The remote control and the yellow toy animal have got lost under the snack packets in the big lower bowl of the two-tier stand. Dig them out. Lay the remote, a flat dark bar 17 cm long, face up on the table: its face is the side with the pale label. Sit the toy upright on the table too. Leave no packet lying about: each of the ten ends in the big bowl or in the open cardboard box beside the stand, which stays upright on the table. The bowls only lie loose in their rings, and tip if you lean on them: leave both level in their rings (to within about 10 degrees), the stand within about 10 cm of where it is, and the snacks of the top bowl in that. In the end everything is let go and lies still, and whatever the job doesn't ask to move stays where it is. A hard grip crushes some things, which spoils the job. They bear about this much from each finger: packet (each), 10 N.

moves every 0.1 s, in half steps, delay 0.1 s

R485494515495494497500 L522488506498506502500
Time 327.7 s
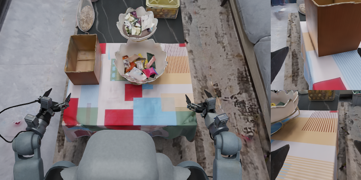C565 R578731357474530592596502526102e594735204 L411728358524527593597500475102e400738204

R469488528493488495500 L541476512496512503500
R455476541493482493500e599462566 L559462519497518505500e423466535
R454478544490482492500e611444576 L563460520497518507500e410454542
R455482543489482488500 L564466516495518507500
R454482544490482490500 L564466516495518505500
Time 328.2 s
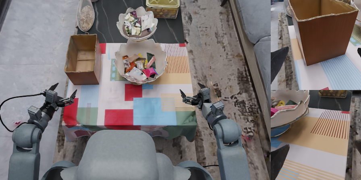C565 R567727366464539585592500539102e611727218 L424721361535532588593502463102e386731212

R454478544490480492500e599398591 L565462520497518507500e414438562
R455480541490480490500 L565464520497518507500e409418565
R479490527493490493500 L541482510497512505500
R476484525493490493500e546404558 L539486513495510505500
R463478530490484492500e555346575 L553480520493510505500e440424571
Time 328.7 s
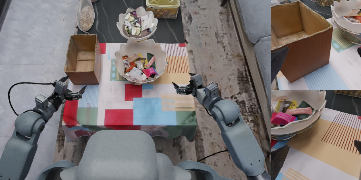C565 R557723374455547576586500552102e629704238 L437714365544537582587503451102e369718227

R458470537489482488500 L566472524493514507500e431394585
R480488524493490493500 L537486513497510507500
R484486521494490491500 L536490515495508505500
R465478521488486492500 L555490522491508504500e458362577
R463466528489482486500 L567482528492510510500e463308593
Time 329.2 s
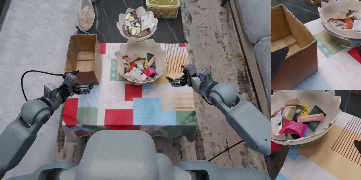C565 R547716380448556565578499563102e634667254 L451708370551542575582503443102e359696243

R481484518494490491500 L536496515494506509500
R479480518495490493500 L538500517493504507500
R465472517489486494500e455410552 L553498522489504506500
R458456526490484492500e442398560 L566494526490508510500e540320592
R480474520495492493500 L536496519495504505500e532382551
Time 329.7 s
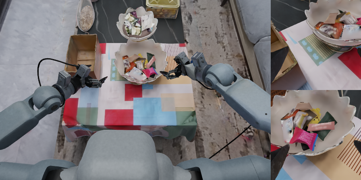C565 R538709384445564553569500573102e626641267 L466707374553551568578502438102e359661262

R487482515497494494500 L529500521493502507500
R482486510493492497500 L550504525487502507500
R476476513495490495500 L567494532490504510500
R490486510497494496500e469460516 L539496521495504507500
R497494507e476468505 L536496519495504505500
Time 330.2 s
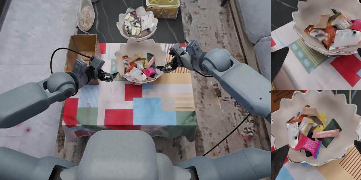C565 R533704387444568547564500577102e618631274 L477707380551560562576502435102e372636279

R507502503 L541500521491502504500
L547494521493504505500
L536496519495502505500
Re487484498 L529498515
Re485482499 L523498512496502503500
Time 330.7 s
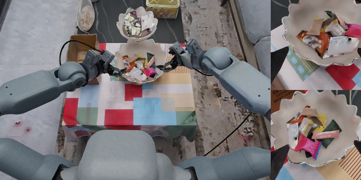C565 R534705387444568547564500577102e616627274 L486707383550565557575501434102e380629287

L518498509
L516496509498500500500
L516500507496500503500
L516500507
L516496509498502500500
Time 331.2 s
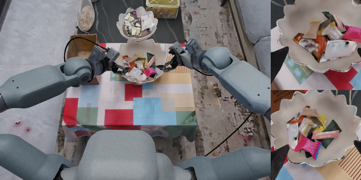C565 R534705387444568547564500577102e614626274 L490707385549568555575500433102e385626290

Re488484500 L511498506
Re488484500 L505498505e515486503
Le512486500
hold
hold
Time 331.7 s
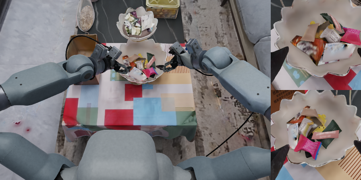C565 R534704387444568547564500577102e613624274 L491707386549568554574500433102e387624292

hold
hold
hold
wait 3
L524514495495508505483
L547526491489516508483
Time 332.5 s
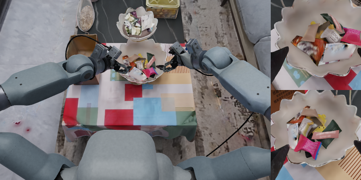C565 R534705387444568547564500577102e613624274 L492707385550569552573500432098e390624294

L563532488488522511462
L564532492489522508471
L558530493489520508480
L554532494489518508490e568484538
L550528496491518506495e571482531
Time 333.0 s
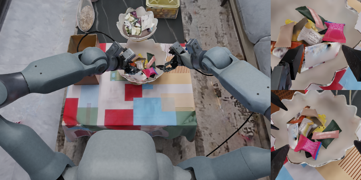C565 R534705387444568547564500577102e613624274 L508715382552578535559497419059e402621303

L538528499493514507500
L527524503495510505500
L522516500494508503500
L517514503e534492508
L515514505e534490506
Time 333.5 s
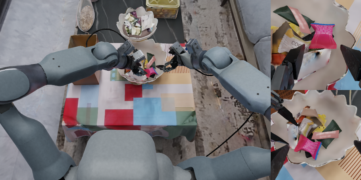C565 R534705387444568547564500577102e613624274 L516720381553581526551494414056e413620309

L507518505
L505514505
L507516503
L509514502498502502500
L509514502
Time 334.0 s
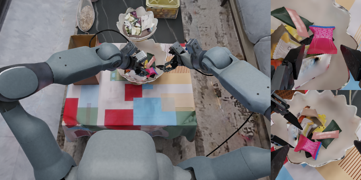C565 R534705387444568547564500577102e613624274 L518723382552581526551495414056e418619310

L507510503
L502506500
hold
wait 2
L506504501
L511508502502500498500
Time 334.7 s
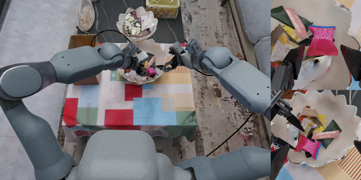C565 R534705387444568547564500577102e613624274 L519725383552582525551495414056e419620312

L513510502
L510512500
L510512500
L511512502
L509512502
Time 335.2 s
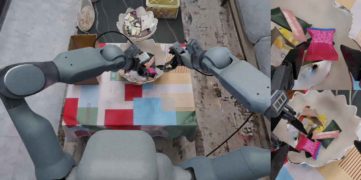C565 R534705387444568547564500577102e613624274 L521727383552581526551495414056e421621313

L511514502
L509510502
L509510502e496514511
L507510505e494518511
L509512502
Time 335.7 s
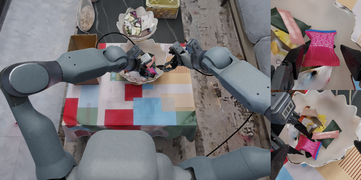C565 R534705387444568547564500577102e613624274 L523730384552581526550495414056e422623316

L507512505
L507508503
L504504501500500500495
L502500502500500500495
L500500500500500500495
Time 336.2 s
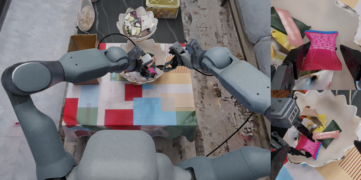C565 R534705387444568547564500577102e613624274 L524732385552581526551495414053e422625317

hold
hold
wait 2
L500500500500500500495
L500500500500500500495
L500500500500500500495
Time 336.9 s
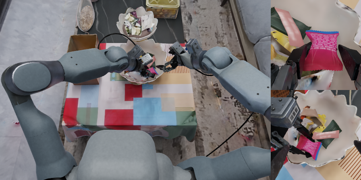C565 R534705387444568547564500577102e613624274 L524732385552581526551495414048e422625317

hold
hold
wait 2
L500500500500500500495
L500500500500500500495
L500500500500500500495
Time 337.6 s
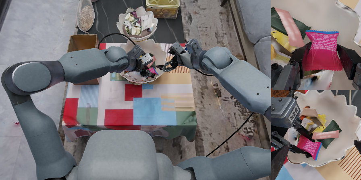C565 R534705387444568547564500577102e613624274 L524732385552581526551495414044e422625317

hold
hold
hold
L500500500500500500509
hold
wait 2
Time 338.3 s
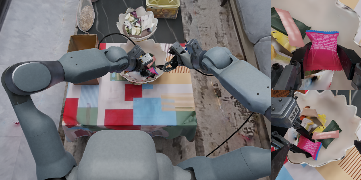C565 R534705387444568547564500577102e613624274 L524732385552581526551495414043e422625317

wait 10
L500500500500500500507
hold
hold
hold
hold
L495480497
L489462494
L487448494
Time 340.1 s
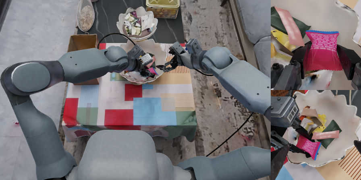C565 R534705387444568547564500577102e613624274 L523729384552581526551495414043e421624316

L487448494
L493468497
L498486500
hold
hold
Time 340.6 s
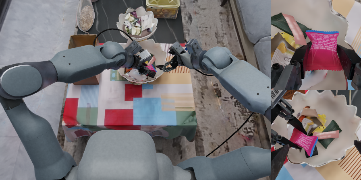C565 R534705387444568547564500577102e611623276 L522722383552581526550495414043e418621312

R494512499493496493495 L476492505500498502500
R490524500483492487495 L455486511500496502500
R490528502480492483494 L436480519503494504500
R493526505483492485494 L428482518501494506500
R493524503485492485494e435466545 L428480518501494506500e487474466
R493526503485492485494e429466544 L429480520501492504500e493470465
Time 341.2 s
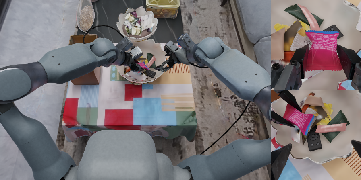C565 R531711386450581531558504581094e602618284 L508718386549583528554497416043e413618307

R494526503483492485494 L427478522503492506500
R499530504483492485494 L427480520503494506500
R499518506490496492494 L453488511
R495516505490496492494e438482528 L454488513500494502500e510476476
R494520501486494489494e419480536 L442482515501494504500e513470471
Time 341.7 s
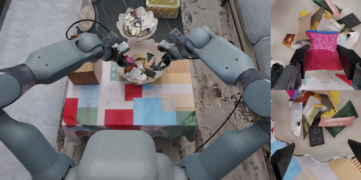C565 R529716386457588518554509584085e588613294 L494715389545584531558499418043e409614300

R496528503484492483494 L421478524503492507500
R503520504490496490494 L449484518503494504500
R498522502490496490494 L452486515500496502500
R494528501486494489494e443508540 L442484515501496504500e510480478
R488534502483492485494e432516550 L423476523503492504500e511476473
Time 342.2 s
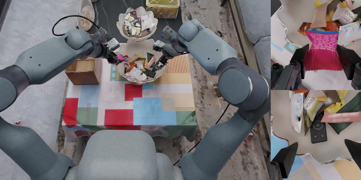C565 R527721385466594504549514586076e575612302 L479711393541585533561501421043e409610295

R497524505490494490494 L448484516503494506500
R497524505497498496494 L448484516503494504500
R494528503498500498494 L440482516501494504500
R489536498496498499494 L425478523501492506500e507486482
R491526498498498498494 L452484517503496504500e522484488
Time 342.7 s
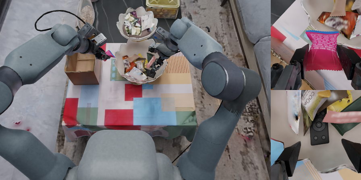C565 R526728386471596498548517586067e567615308 L465707396536586535564504424043e409608291

R496510501500500500494 L450486516503496504500
R498502500500500500494 L436486517501494506500
R498502500500500500494 L423480523501492506500
R498502500500500500494 L452484515501494504500
R500502500500500500494 L450492518501494506500e520492500
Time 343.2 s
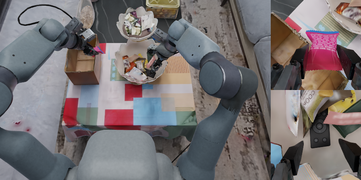C565 R526729386471596498548516586058e566616309 L452704400531587538567507426043e411606289

R500502498500500500494 L439498520500494508500e525492505
R500500500500500500494 L419498526500490512500
R500500498500500500494 L449498518500494508500
R500500500500500500495 L471528510499496504500
L476554511497496507500
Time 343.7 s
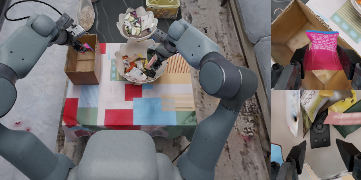C565 R526730386471596498548516586049e566616309 L439706404524589539570512430043e414606292

L475562507495496507500e512512528
L484564503
L490568502
L495562495
L495564495
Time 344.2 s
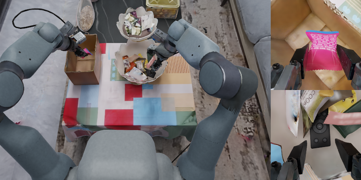C565 R526730386471596498548516586048e566616309 L436720405521590537571512430043e414610297

L496568499
L497564494
L497564494
L496568499
L497564496e480530522
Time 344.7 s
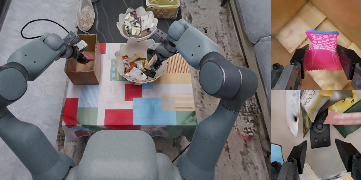C565 R526730386471596498548516586048e566616309 L435735405521590538571513431043e412615302

L499556496e478530521
L502552500
L502536498500500500525
L502516498500500500525
L502500502500500500519
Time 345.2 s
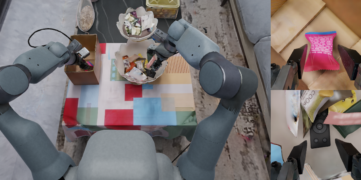C565 R526730386471596498548516586048e566616309 L435745405521590537571513431062e409620307

L500500502500500500506
hold
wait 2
L500472502
L502448502
L503424504
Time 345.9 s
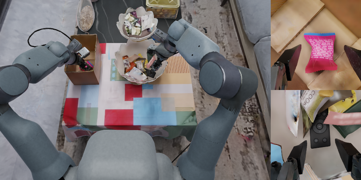C565 R526730386471596498548516586048e566616309 L435741404521591537571512431067e409618305

L503422504
L501420504e497474466
L499448504e498484478
L503446506
L502438500
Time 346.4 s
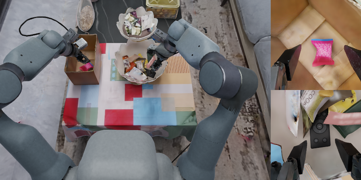C565 R526730386471596498548516586048e566616309 L436726404521591537571512430067e410612298

L501420504
L499446504
L514452497504500497500
L532448486e525472473
L539442482501502496500e531468470
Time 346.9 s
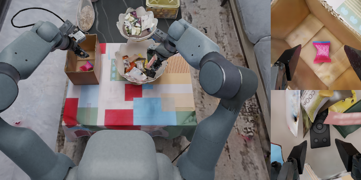C565 R526730386471596498548516586048e566616309 L440711404523590538571511431067e412608293

L547466479505502493500
L554490473506498491500
L568500464506500489500
L550498474502502491500
L546498475502502491508
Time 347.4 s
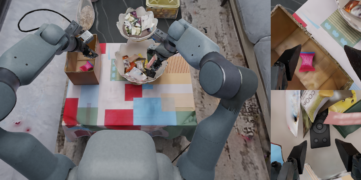C565 R526730386471596498548516586048e566616309 L453707398529586542572509431067e414603286

L556496475506500489508
L573496467508500486506
L548500474504500491500
L548500474504500491505
L558496474506500489505
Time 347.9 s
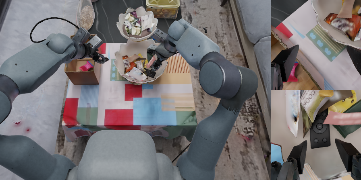C565 R526730386471596498548516586048e566616309 L466706394536580547573506432076e412602283

L573496465506502487500
L546498477504500491500
L542500477505500493500e485504495
L547498479504500491500e483506495
L554498473504502489500
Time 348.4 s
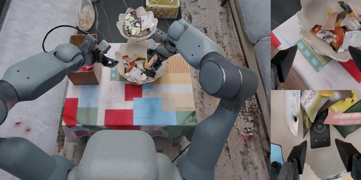C565 R526730386471596498548516586048e566616309 L479704388544574551574503433079e411602281

L541500478505500493500
L531502482503500495500
L526500485
L520500490501500496500
L518498490
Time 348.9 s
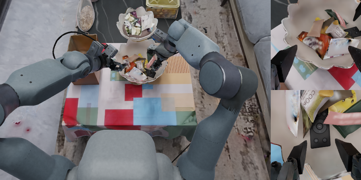C565 R526730386471596498548516586048e566616309 L487704385547570553574501433079e410602281

L515500491
L515500493502500498500
L515500493e492504502
L515502491502500498500
L509502492
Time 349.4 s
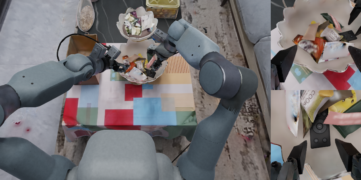C565 R526730386471596498548516586048e566616309 L491704384548568554574501433079e410602281

L503502495
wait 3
R500506498
R500512498
R499514496
R497516494
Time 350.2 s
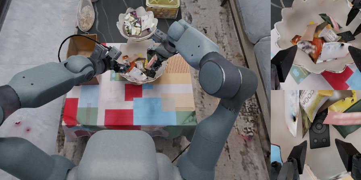C565 R526731386471596498548516586048e567616310 L491704383549568554574500433079e409603281

R495516497
R495518497
R495516497
R495516497
R495514497
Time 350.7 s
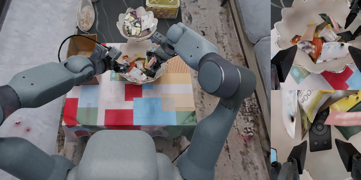C565 R525735386471596498548516586048e567618311 L491704383549568554574500433079e409603281

R495516497
R496516499
R495516497
R493516497
R493514497
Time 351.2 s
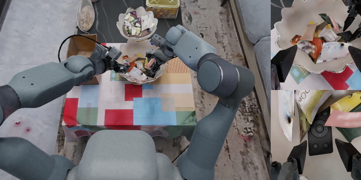C565 R524738385471596498548516586048e567619312 L491704383549568554574500433079e409603281

R496510499500500500495
R498504498500500500495
R498502498500498500495
hold
hold
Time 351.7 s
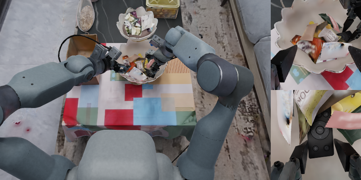C565 R524739385471596498548516586043e566619313 L491704383549568554574500433079e409603281

hold
hold
R500500500500500500495
R500500500500500500495
R500500500500500500495
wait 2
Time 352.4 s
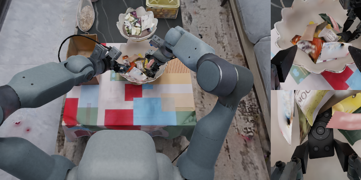C565 R523739385471596498547516586041e566619313 L491704383549568554574500433079e409603281

R500500500500500500509
hold
hold
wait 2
R500500500500500500490
hold
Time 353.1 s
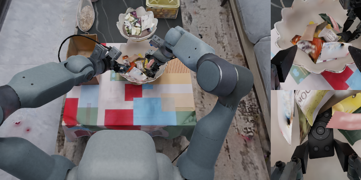C565 R523739385471596498547516586041e566619313 L491704383549568554574500433079e409603281

hold
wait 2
R502488500502494491490
R502474500504486481490
R502460498507480474490
R504456501509480472490
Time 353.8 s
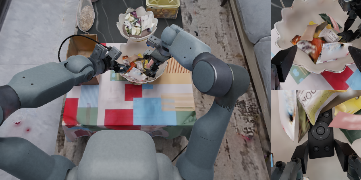C565 R524736385482598498541509591041e561616311 L491704383549568554574500433079e409603281

R515452495507478472490e469472476
R522452490507478472490e481474473
R526450487505478475490
R531448480503478475490
R540450476502480477490
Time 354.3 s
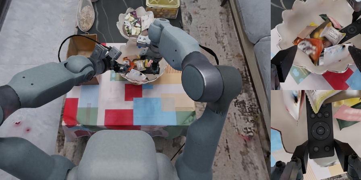C565 R530724382507600502522497597041e554609304 L491704383549568554574500433079e409603281

R548450474502484479490e515476464
R552450472499490486490e538478466
R545450471499494494490
R544452475
R542458477500498498490
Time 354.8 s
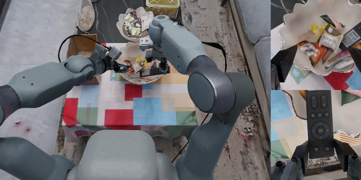C565 R543712375519598503512495599041e556603296 L491704383549568554574500433079e409603281

R526476487e527492481
R509490496e521500494
hold
hold
hold
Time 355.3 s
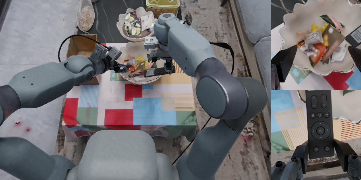C565 R545710374519598503512495599041e561602292 L491704383549568554574500433079e409603281

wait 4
R513486495501500504490
R526470489502500510490
R526466475505498524490
R513470463507496533490
R502502449504494532490
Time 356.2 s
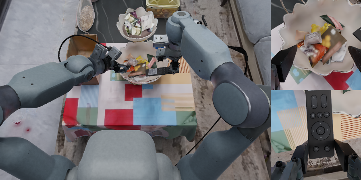C565 R549704370504600505511494599041e572601285 L491704383549568554574500433079e409603281

R495530442501492526490
R491546434498490523490
R492550438500490520490
R492552440501490518490
R492556440500492518490
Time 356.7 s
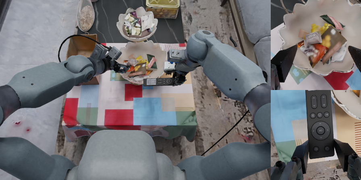C565 R548714356484598507504494600041e591605274 L491704383549568554574500433079e409603281

R494536460500496512490
R495540464500496510490
R491550465502496510490e547532489
R493564453498496513490e553540492
R491546465498498509490
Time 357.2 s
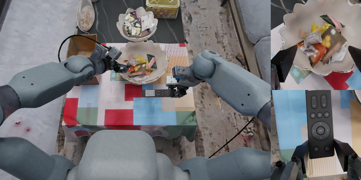C565 R546726347473596507501493600041e602612270 L491704383549568554574500433079e409603281

R494546469499500506490
R492556469501498506490
R492568457498498509490
R493548467497500507490e527528503
R495550473497500505490e526530509
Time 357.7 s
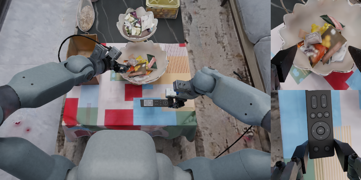C565 R545738340468594506501494600041e609618271 L491704383549568554574500433079e409603281

R494560479499498504490
R493554477
R495550485
R497552494
R499544494e510524522
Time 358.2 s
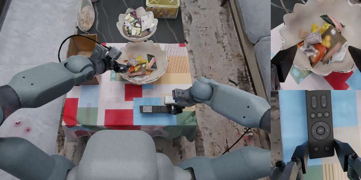C565 R544751337466594506500493600041e613624274 L491704383549568554574500433079e409603281

R497528494e511520512
R496512501
R498506500
R500502502502500502520
R500502502502502502520
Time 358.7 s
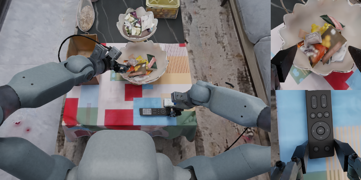C565 R544755337466594506500494600043e614627277 L491704383549568554574500433079e409603281

R500500500500502502516
R500500498498500500505
hold
hold
hold
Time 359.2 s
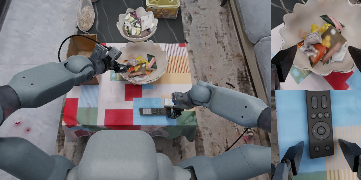C565 R544755336465594506500494600059e615627276 L491704383549568554574500433079e409603281

R504476499
R508452498
R504424522503508506500
R500410541504516511500
R494412564507524517509
R488422576508530519509
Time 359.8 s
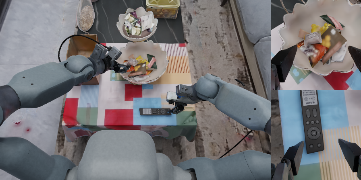C565 R543738342459591511511493599061e616625268 L491704383549568554574500433079e409603281

R485430580506532519511
R483430581506530521507e517522495
R485430580508530521509e516522497
R484432576506530521507
R484430576506530521507
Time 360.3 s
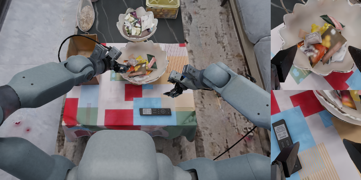C565 R539721362449581528539493592076e619628266 L491704383549568554574500433079e409603281

R484432576506530521500
R484434574506528519500
R484434574506528519500e484484513
R487446560505522515500e480478512
R493460546504518511500
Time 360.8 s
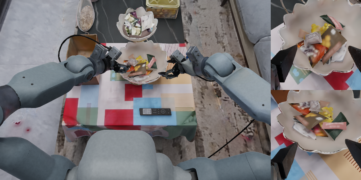C565 R535704380444570545561498579079e618628268 L491704383549568554574500433079e409603281

R497480525501510506500
R497494507
hold
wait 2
R518494490 L502504502502508508500
R535490483 L505506503505516515500
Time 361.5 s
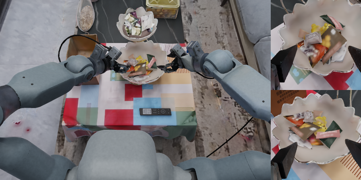C565 R535702382445569547564499576079e617627267 L491704383549569553573502431079e411602281

R547486481 L507508507508522521500
R549486478e508498456 L509510506509526523500
R547486479e502492457 L509510506507526525500
R548486483 L508508509507526525500e514504520
R529490490 L510508508509526525500e506508521
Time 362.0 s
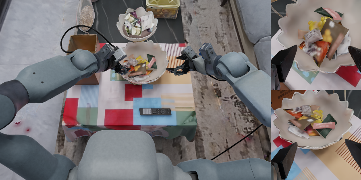C565 R546699377445569547564499577079e619627259 L493707384544576548553521418079e417601284

R512496498 L512508508508526521500
Re484476499 L511508506509526523500
Re480472500 L510508508509526525500
L511508506509526525500e510508522
L512508508509526525500e501514526
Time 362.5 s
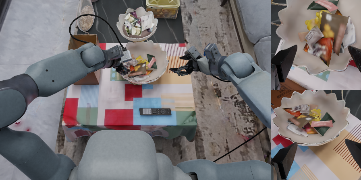C565 R548698377445568548565499576079e618625257 L494710385537582544526537411079e422601288

L515508505506528521500
Re484480501 L513508506507528523500
Re482478501 L510510508509526525500
L510510508509526525500e507514525
L510512508507526525500e496520531
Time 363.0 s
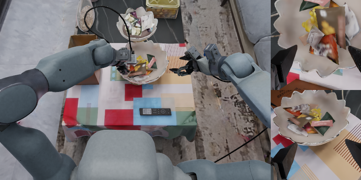C565 R548698376445568548565499576079e616623257 L496712386529586542494545411079e427603292

L518510509506526521500
L518508511509526523500
L515510513509526525500e518514527
Re490488502 L515512515507526525495e507522535
Re490488502 L521512514504526522495
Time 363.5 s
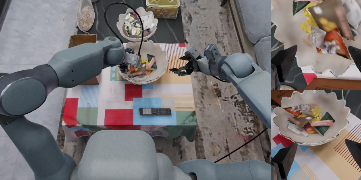C565 R548698376444568548565500576079e616622257 L498715389519589542464546419078e430606299

L522510520507528523494
L519512523509528525494e523520532
L518514529507526525494e514530540
L526516528504526522494
L529512535507526523494
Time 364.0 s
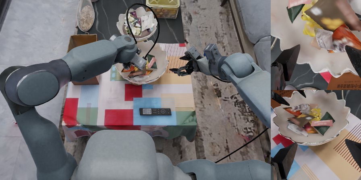C565 R548698376445568548565500576079e615621257 L503718395510589544436540434069e436611306

L526514538509526525494e532530537
L520516539509524523494e519540543
L524520530503520516494
L521516524503516514494
L512516520502510510494e500532531
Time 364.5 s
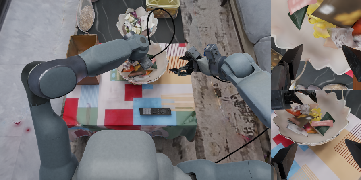C565 R548698376445568548565500576079e615621257 L508722403503588548418530451060e443618314

L501518516501504504494e478538535
L506518509500500498494
L505514507500500500494
L504512509500502502494e482532524
L504514509500502502494e475540529
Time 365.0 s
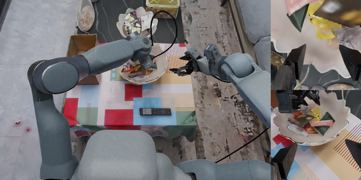C565 R548698376445568548565500576079e615621257 L508725407501587549415527454051e442623319

Re494492501 L507516505498500498494
Re494492501 L507508503500500498494
L502502502500500500494e495510505
L502500500500500500494
L502502500500500500494
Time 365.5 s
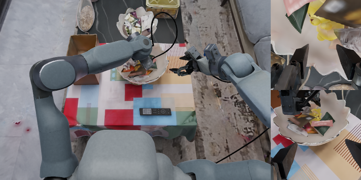C565 R548698376445568548565499576079e614620257 L509727407502588548416527454042e439628322

L500500502500500500494
L500500500500500500494
L500500500500500500494
L500500500500500500495
hold
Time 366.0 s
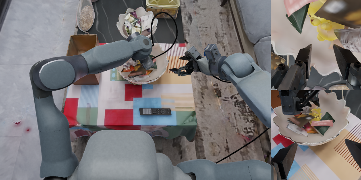C565 R548698376445568548565500576079e614620257 L509727407502587548416527454033e439629322

hold
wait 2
L500506502
L501512506
L503514507e487530519
L502514508e484536521
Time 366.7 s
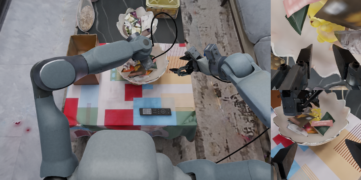C565 R548698376445568548565500576079e614620257 L509729408501587549415527454032e439630323

L505516503
L503508504
L498504498498496498510
L497502494497494496510e478524512
L495506493497490494514e474532515
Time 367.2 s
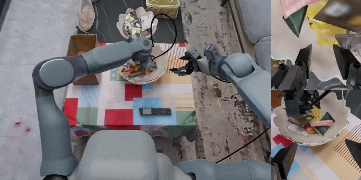C565 R548698376445568548565500576079e614620257 L509730409501588548417527452039e436635326

L498510488495486493509
L500512488495486493513
L500510492495488493509
L497508494495488495512e488526511
L493506497495486495508e486528511
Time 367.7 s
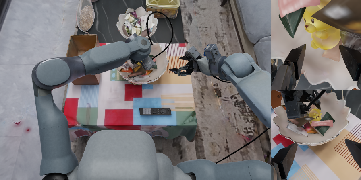C565 R548698376445568548565500576079e614620257 L507733406500590544425529441056e433640328

L497510496494484491509
L496512499494482491506
L496514503495486495500
L501514506495490497500
L503512506497492496500e502526510
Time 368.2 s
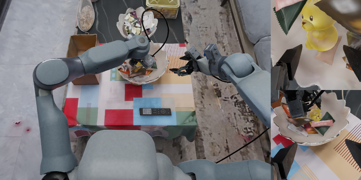C565 R548698376445568548565500576079e614620257 L506736407500592540435531431065e432645330

L505512505497494496500e500528510
L505514505497494496500
L503514507500494498500
L505510503
L506510501
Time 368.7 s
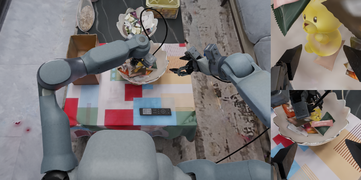C565 R548698376445568548565500576079e614620257 L507739408500592539439531427065e432650332

L505512503500498500500
L505514503e502524508
L503512504498498498500e500524508
L504508499497498496495
L500500502500498500495
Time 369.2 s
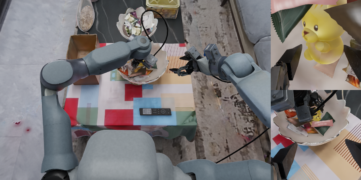C565 R548698376445568548565500576079e614620257 L508741408500592538440531426064e433652333

L500498502500500500495
L502500500500500500495
L500500500500500500495
hold
hold
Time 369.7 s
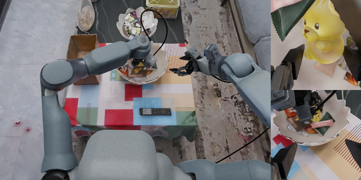C565 R548698376445568548565500576079e614620257 L508741408500592539440531426057e433653333

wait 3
L500500500500500500495
L500500500500500500495
L500500500500500500495
L500500500500500500509
hold
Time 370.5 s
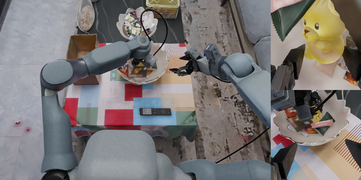C565 R548698376445568548565500576079e614620257 L508741408500592539440531426055e433653333

hold
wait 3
L500500500500500500490
hold
hold
L500500500500500500460
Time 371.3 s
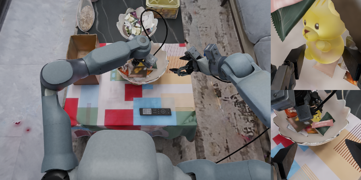C565 R548698376445568548565500576079e614620257 L508741408500592539440531426053e433653333

L500500500500500500460
L500500500500500500460
L495484507507500497490
L488468512515498493490
L480454504517498491490
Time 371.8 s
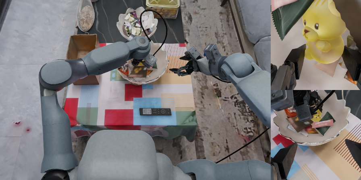C565 R548698376445568548565500576079e614620257 L507739410502590543442536427053e429651332

L482452489517500491490
L485448474517500493490
L488446462515500493490
L496444460511502496490
L499444465507502497490
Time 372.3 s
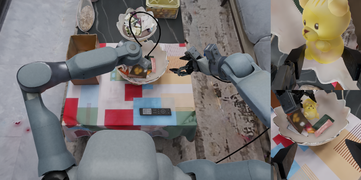C565 R548698376445568548565500576079e614620257 L502726405507584554445549432053e418647328

L502464479
L501486494
hold
hold
hold
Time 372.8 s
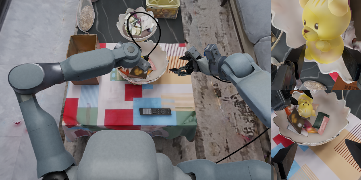C565 R548698376445568548565500576079e614620257 L503722402508583556445550433053e413645325

L491496498496496491490
L487494494490492480490
L480490494486490472490
L484488493486492468490
L482488493485492466490
L482490491485492466490e442524475
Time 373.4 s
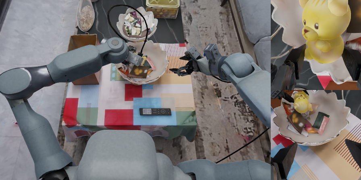C565 R548698376445568548565500576079e614620257 L499720400524585547463553424053e402651322

L484494489486490468490e448520473
L482496491486490470490
L485500487486492468490
L487502486486492468490
L483498475486490468490e448530463
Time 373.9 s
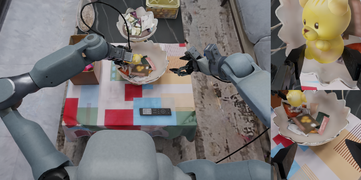C565 R548698376445568548565500576079e614620257 L495719396547580537487548414053e386660313

L479494465486488468490e444524454
L468490451489486474490
L468488439490486480490
L477484443493490483490
L475492444493492483490
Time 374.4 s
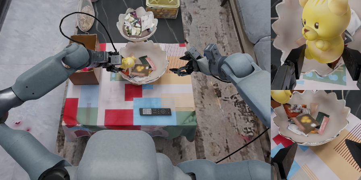C565 R548698376445568548565500576079e614620257 L488716386558573536505541409053e374666301

L464500442492490481490e449508426
L462504442493488483490e452506422
L461522448493490483490
L462536452490492480490
L457546457488492482490
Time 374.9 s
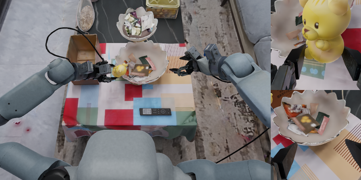C565 R548698376445568548565500576079e614620257 L479719373567565537520532407053e363670284

L461550465488492482490
L462556471490494480490
L460564473488494482490
L458564474488492482490
L459564477488492482490
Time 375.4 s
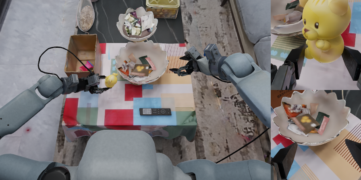C565 R548698376445568548565500576079e614620257 L470731366575556535529520407053e358676270

L459564479488492482490
L475540489492496489490
L480538492495498495490
L487536494497498494490
L484544493495496495490
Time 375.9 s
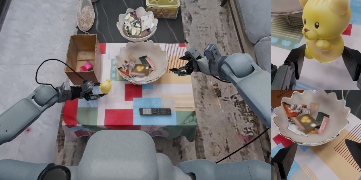C565 R548698376445568548565500576079e614620257 L464742362579550535534512407053e356678264

L487534494497498494490
L491528498
L494526499
L498520500e502490512
L500518500e502488512
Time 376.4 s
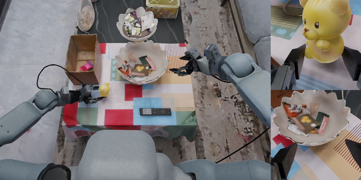C565 R548698376445568548565500576079e614620257 L462749361580548535535509407053e356679264

L498516502
L498516502
L498514502
L500510500
hold
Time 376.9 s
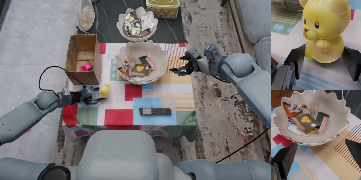C565 R548698376445568548565500576079e614620257 L462751362580548535535509407053e357678266

hold
hold
L500506500
L500510500
L498514500
L498514500498500502490
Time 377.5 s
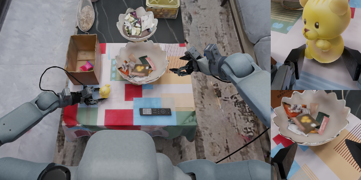C565 R548698376445568548565500576079e614620257 L462753362580548535535510407053e357678267

L498514502
L500514502
L498512500
L500500500500500500490
hold
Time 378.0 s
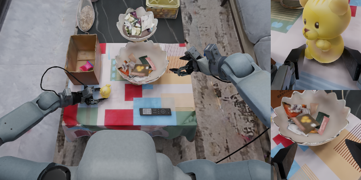C565 R548698376445568548565500576079e614620257 L463754362580548535535510407053e357678268

hold
hold
L500500500500500500523
L500500500500500500523
L500500500500500500521
L500500500500500500508
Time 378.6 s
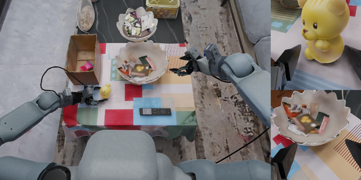C565 R548698376445568548565500576079e614620257 L463754362580548535535510407074e357678267

L487482494
L473464489
L461444487
L458436486
L463442487
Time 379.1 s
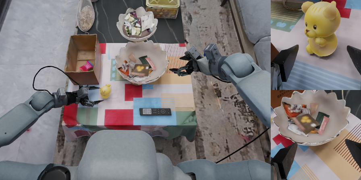C565 R548698376445568548565500576079e614620257 L455746359580549534534509407075e356678259

L467448490
L483468495
L494484503
L502496500
hold
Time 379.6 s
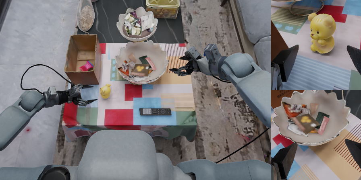C565 R548698376445568548565500576079e614620257 L451740357580549535535510407075e355678252

hold
hold
hold
hold
hold
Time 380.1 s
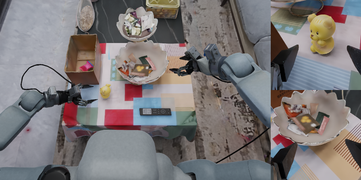C565 R548698376445568548565500576079e614620257 L451739357580549535535510407075e355678252

hold
hold
hold
hold
hold
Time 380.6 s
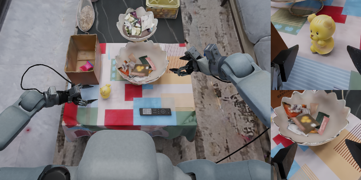C565 R548698376445568548565500576079e614620257 L451739357580549535535510407075e355678252

hold
hold
hold
hold
hold
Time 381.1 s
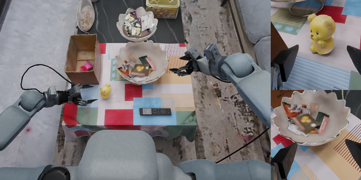C565 R548698376445568548565500576079e614620257 L451739357580549535535510407075e355678252

done
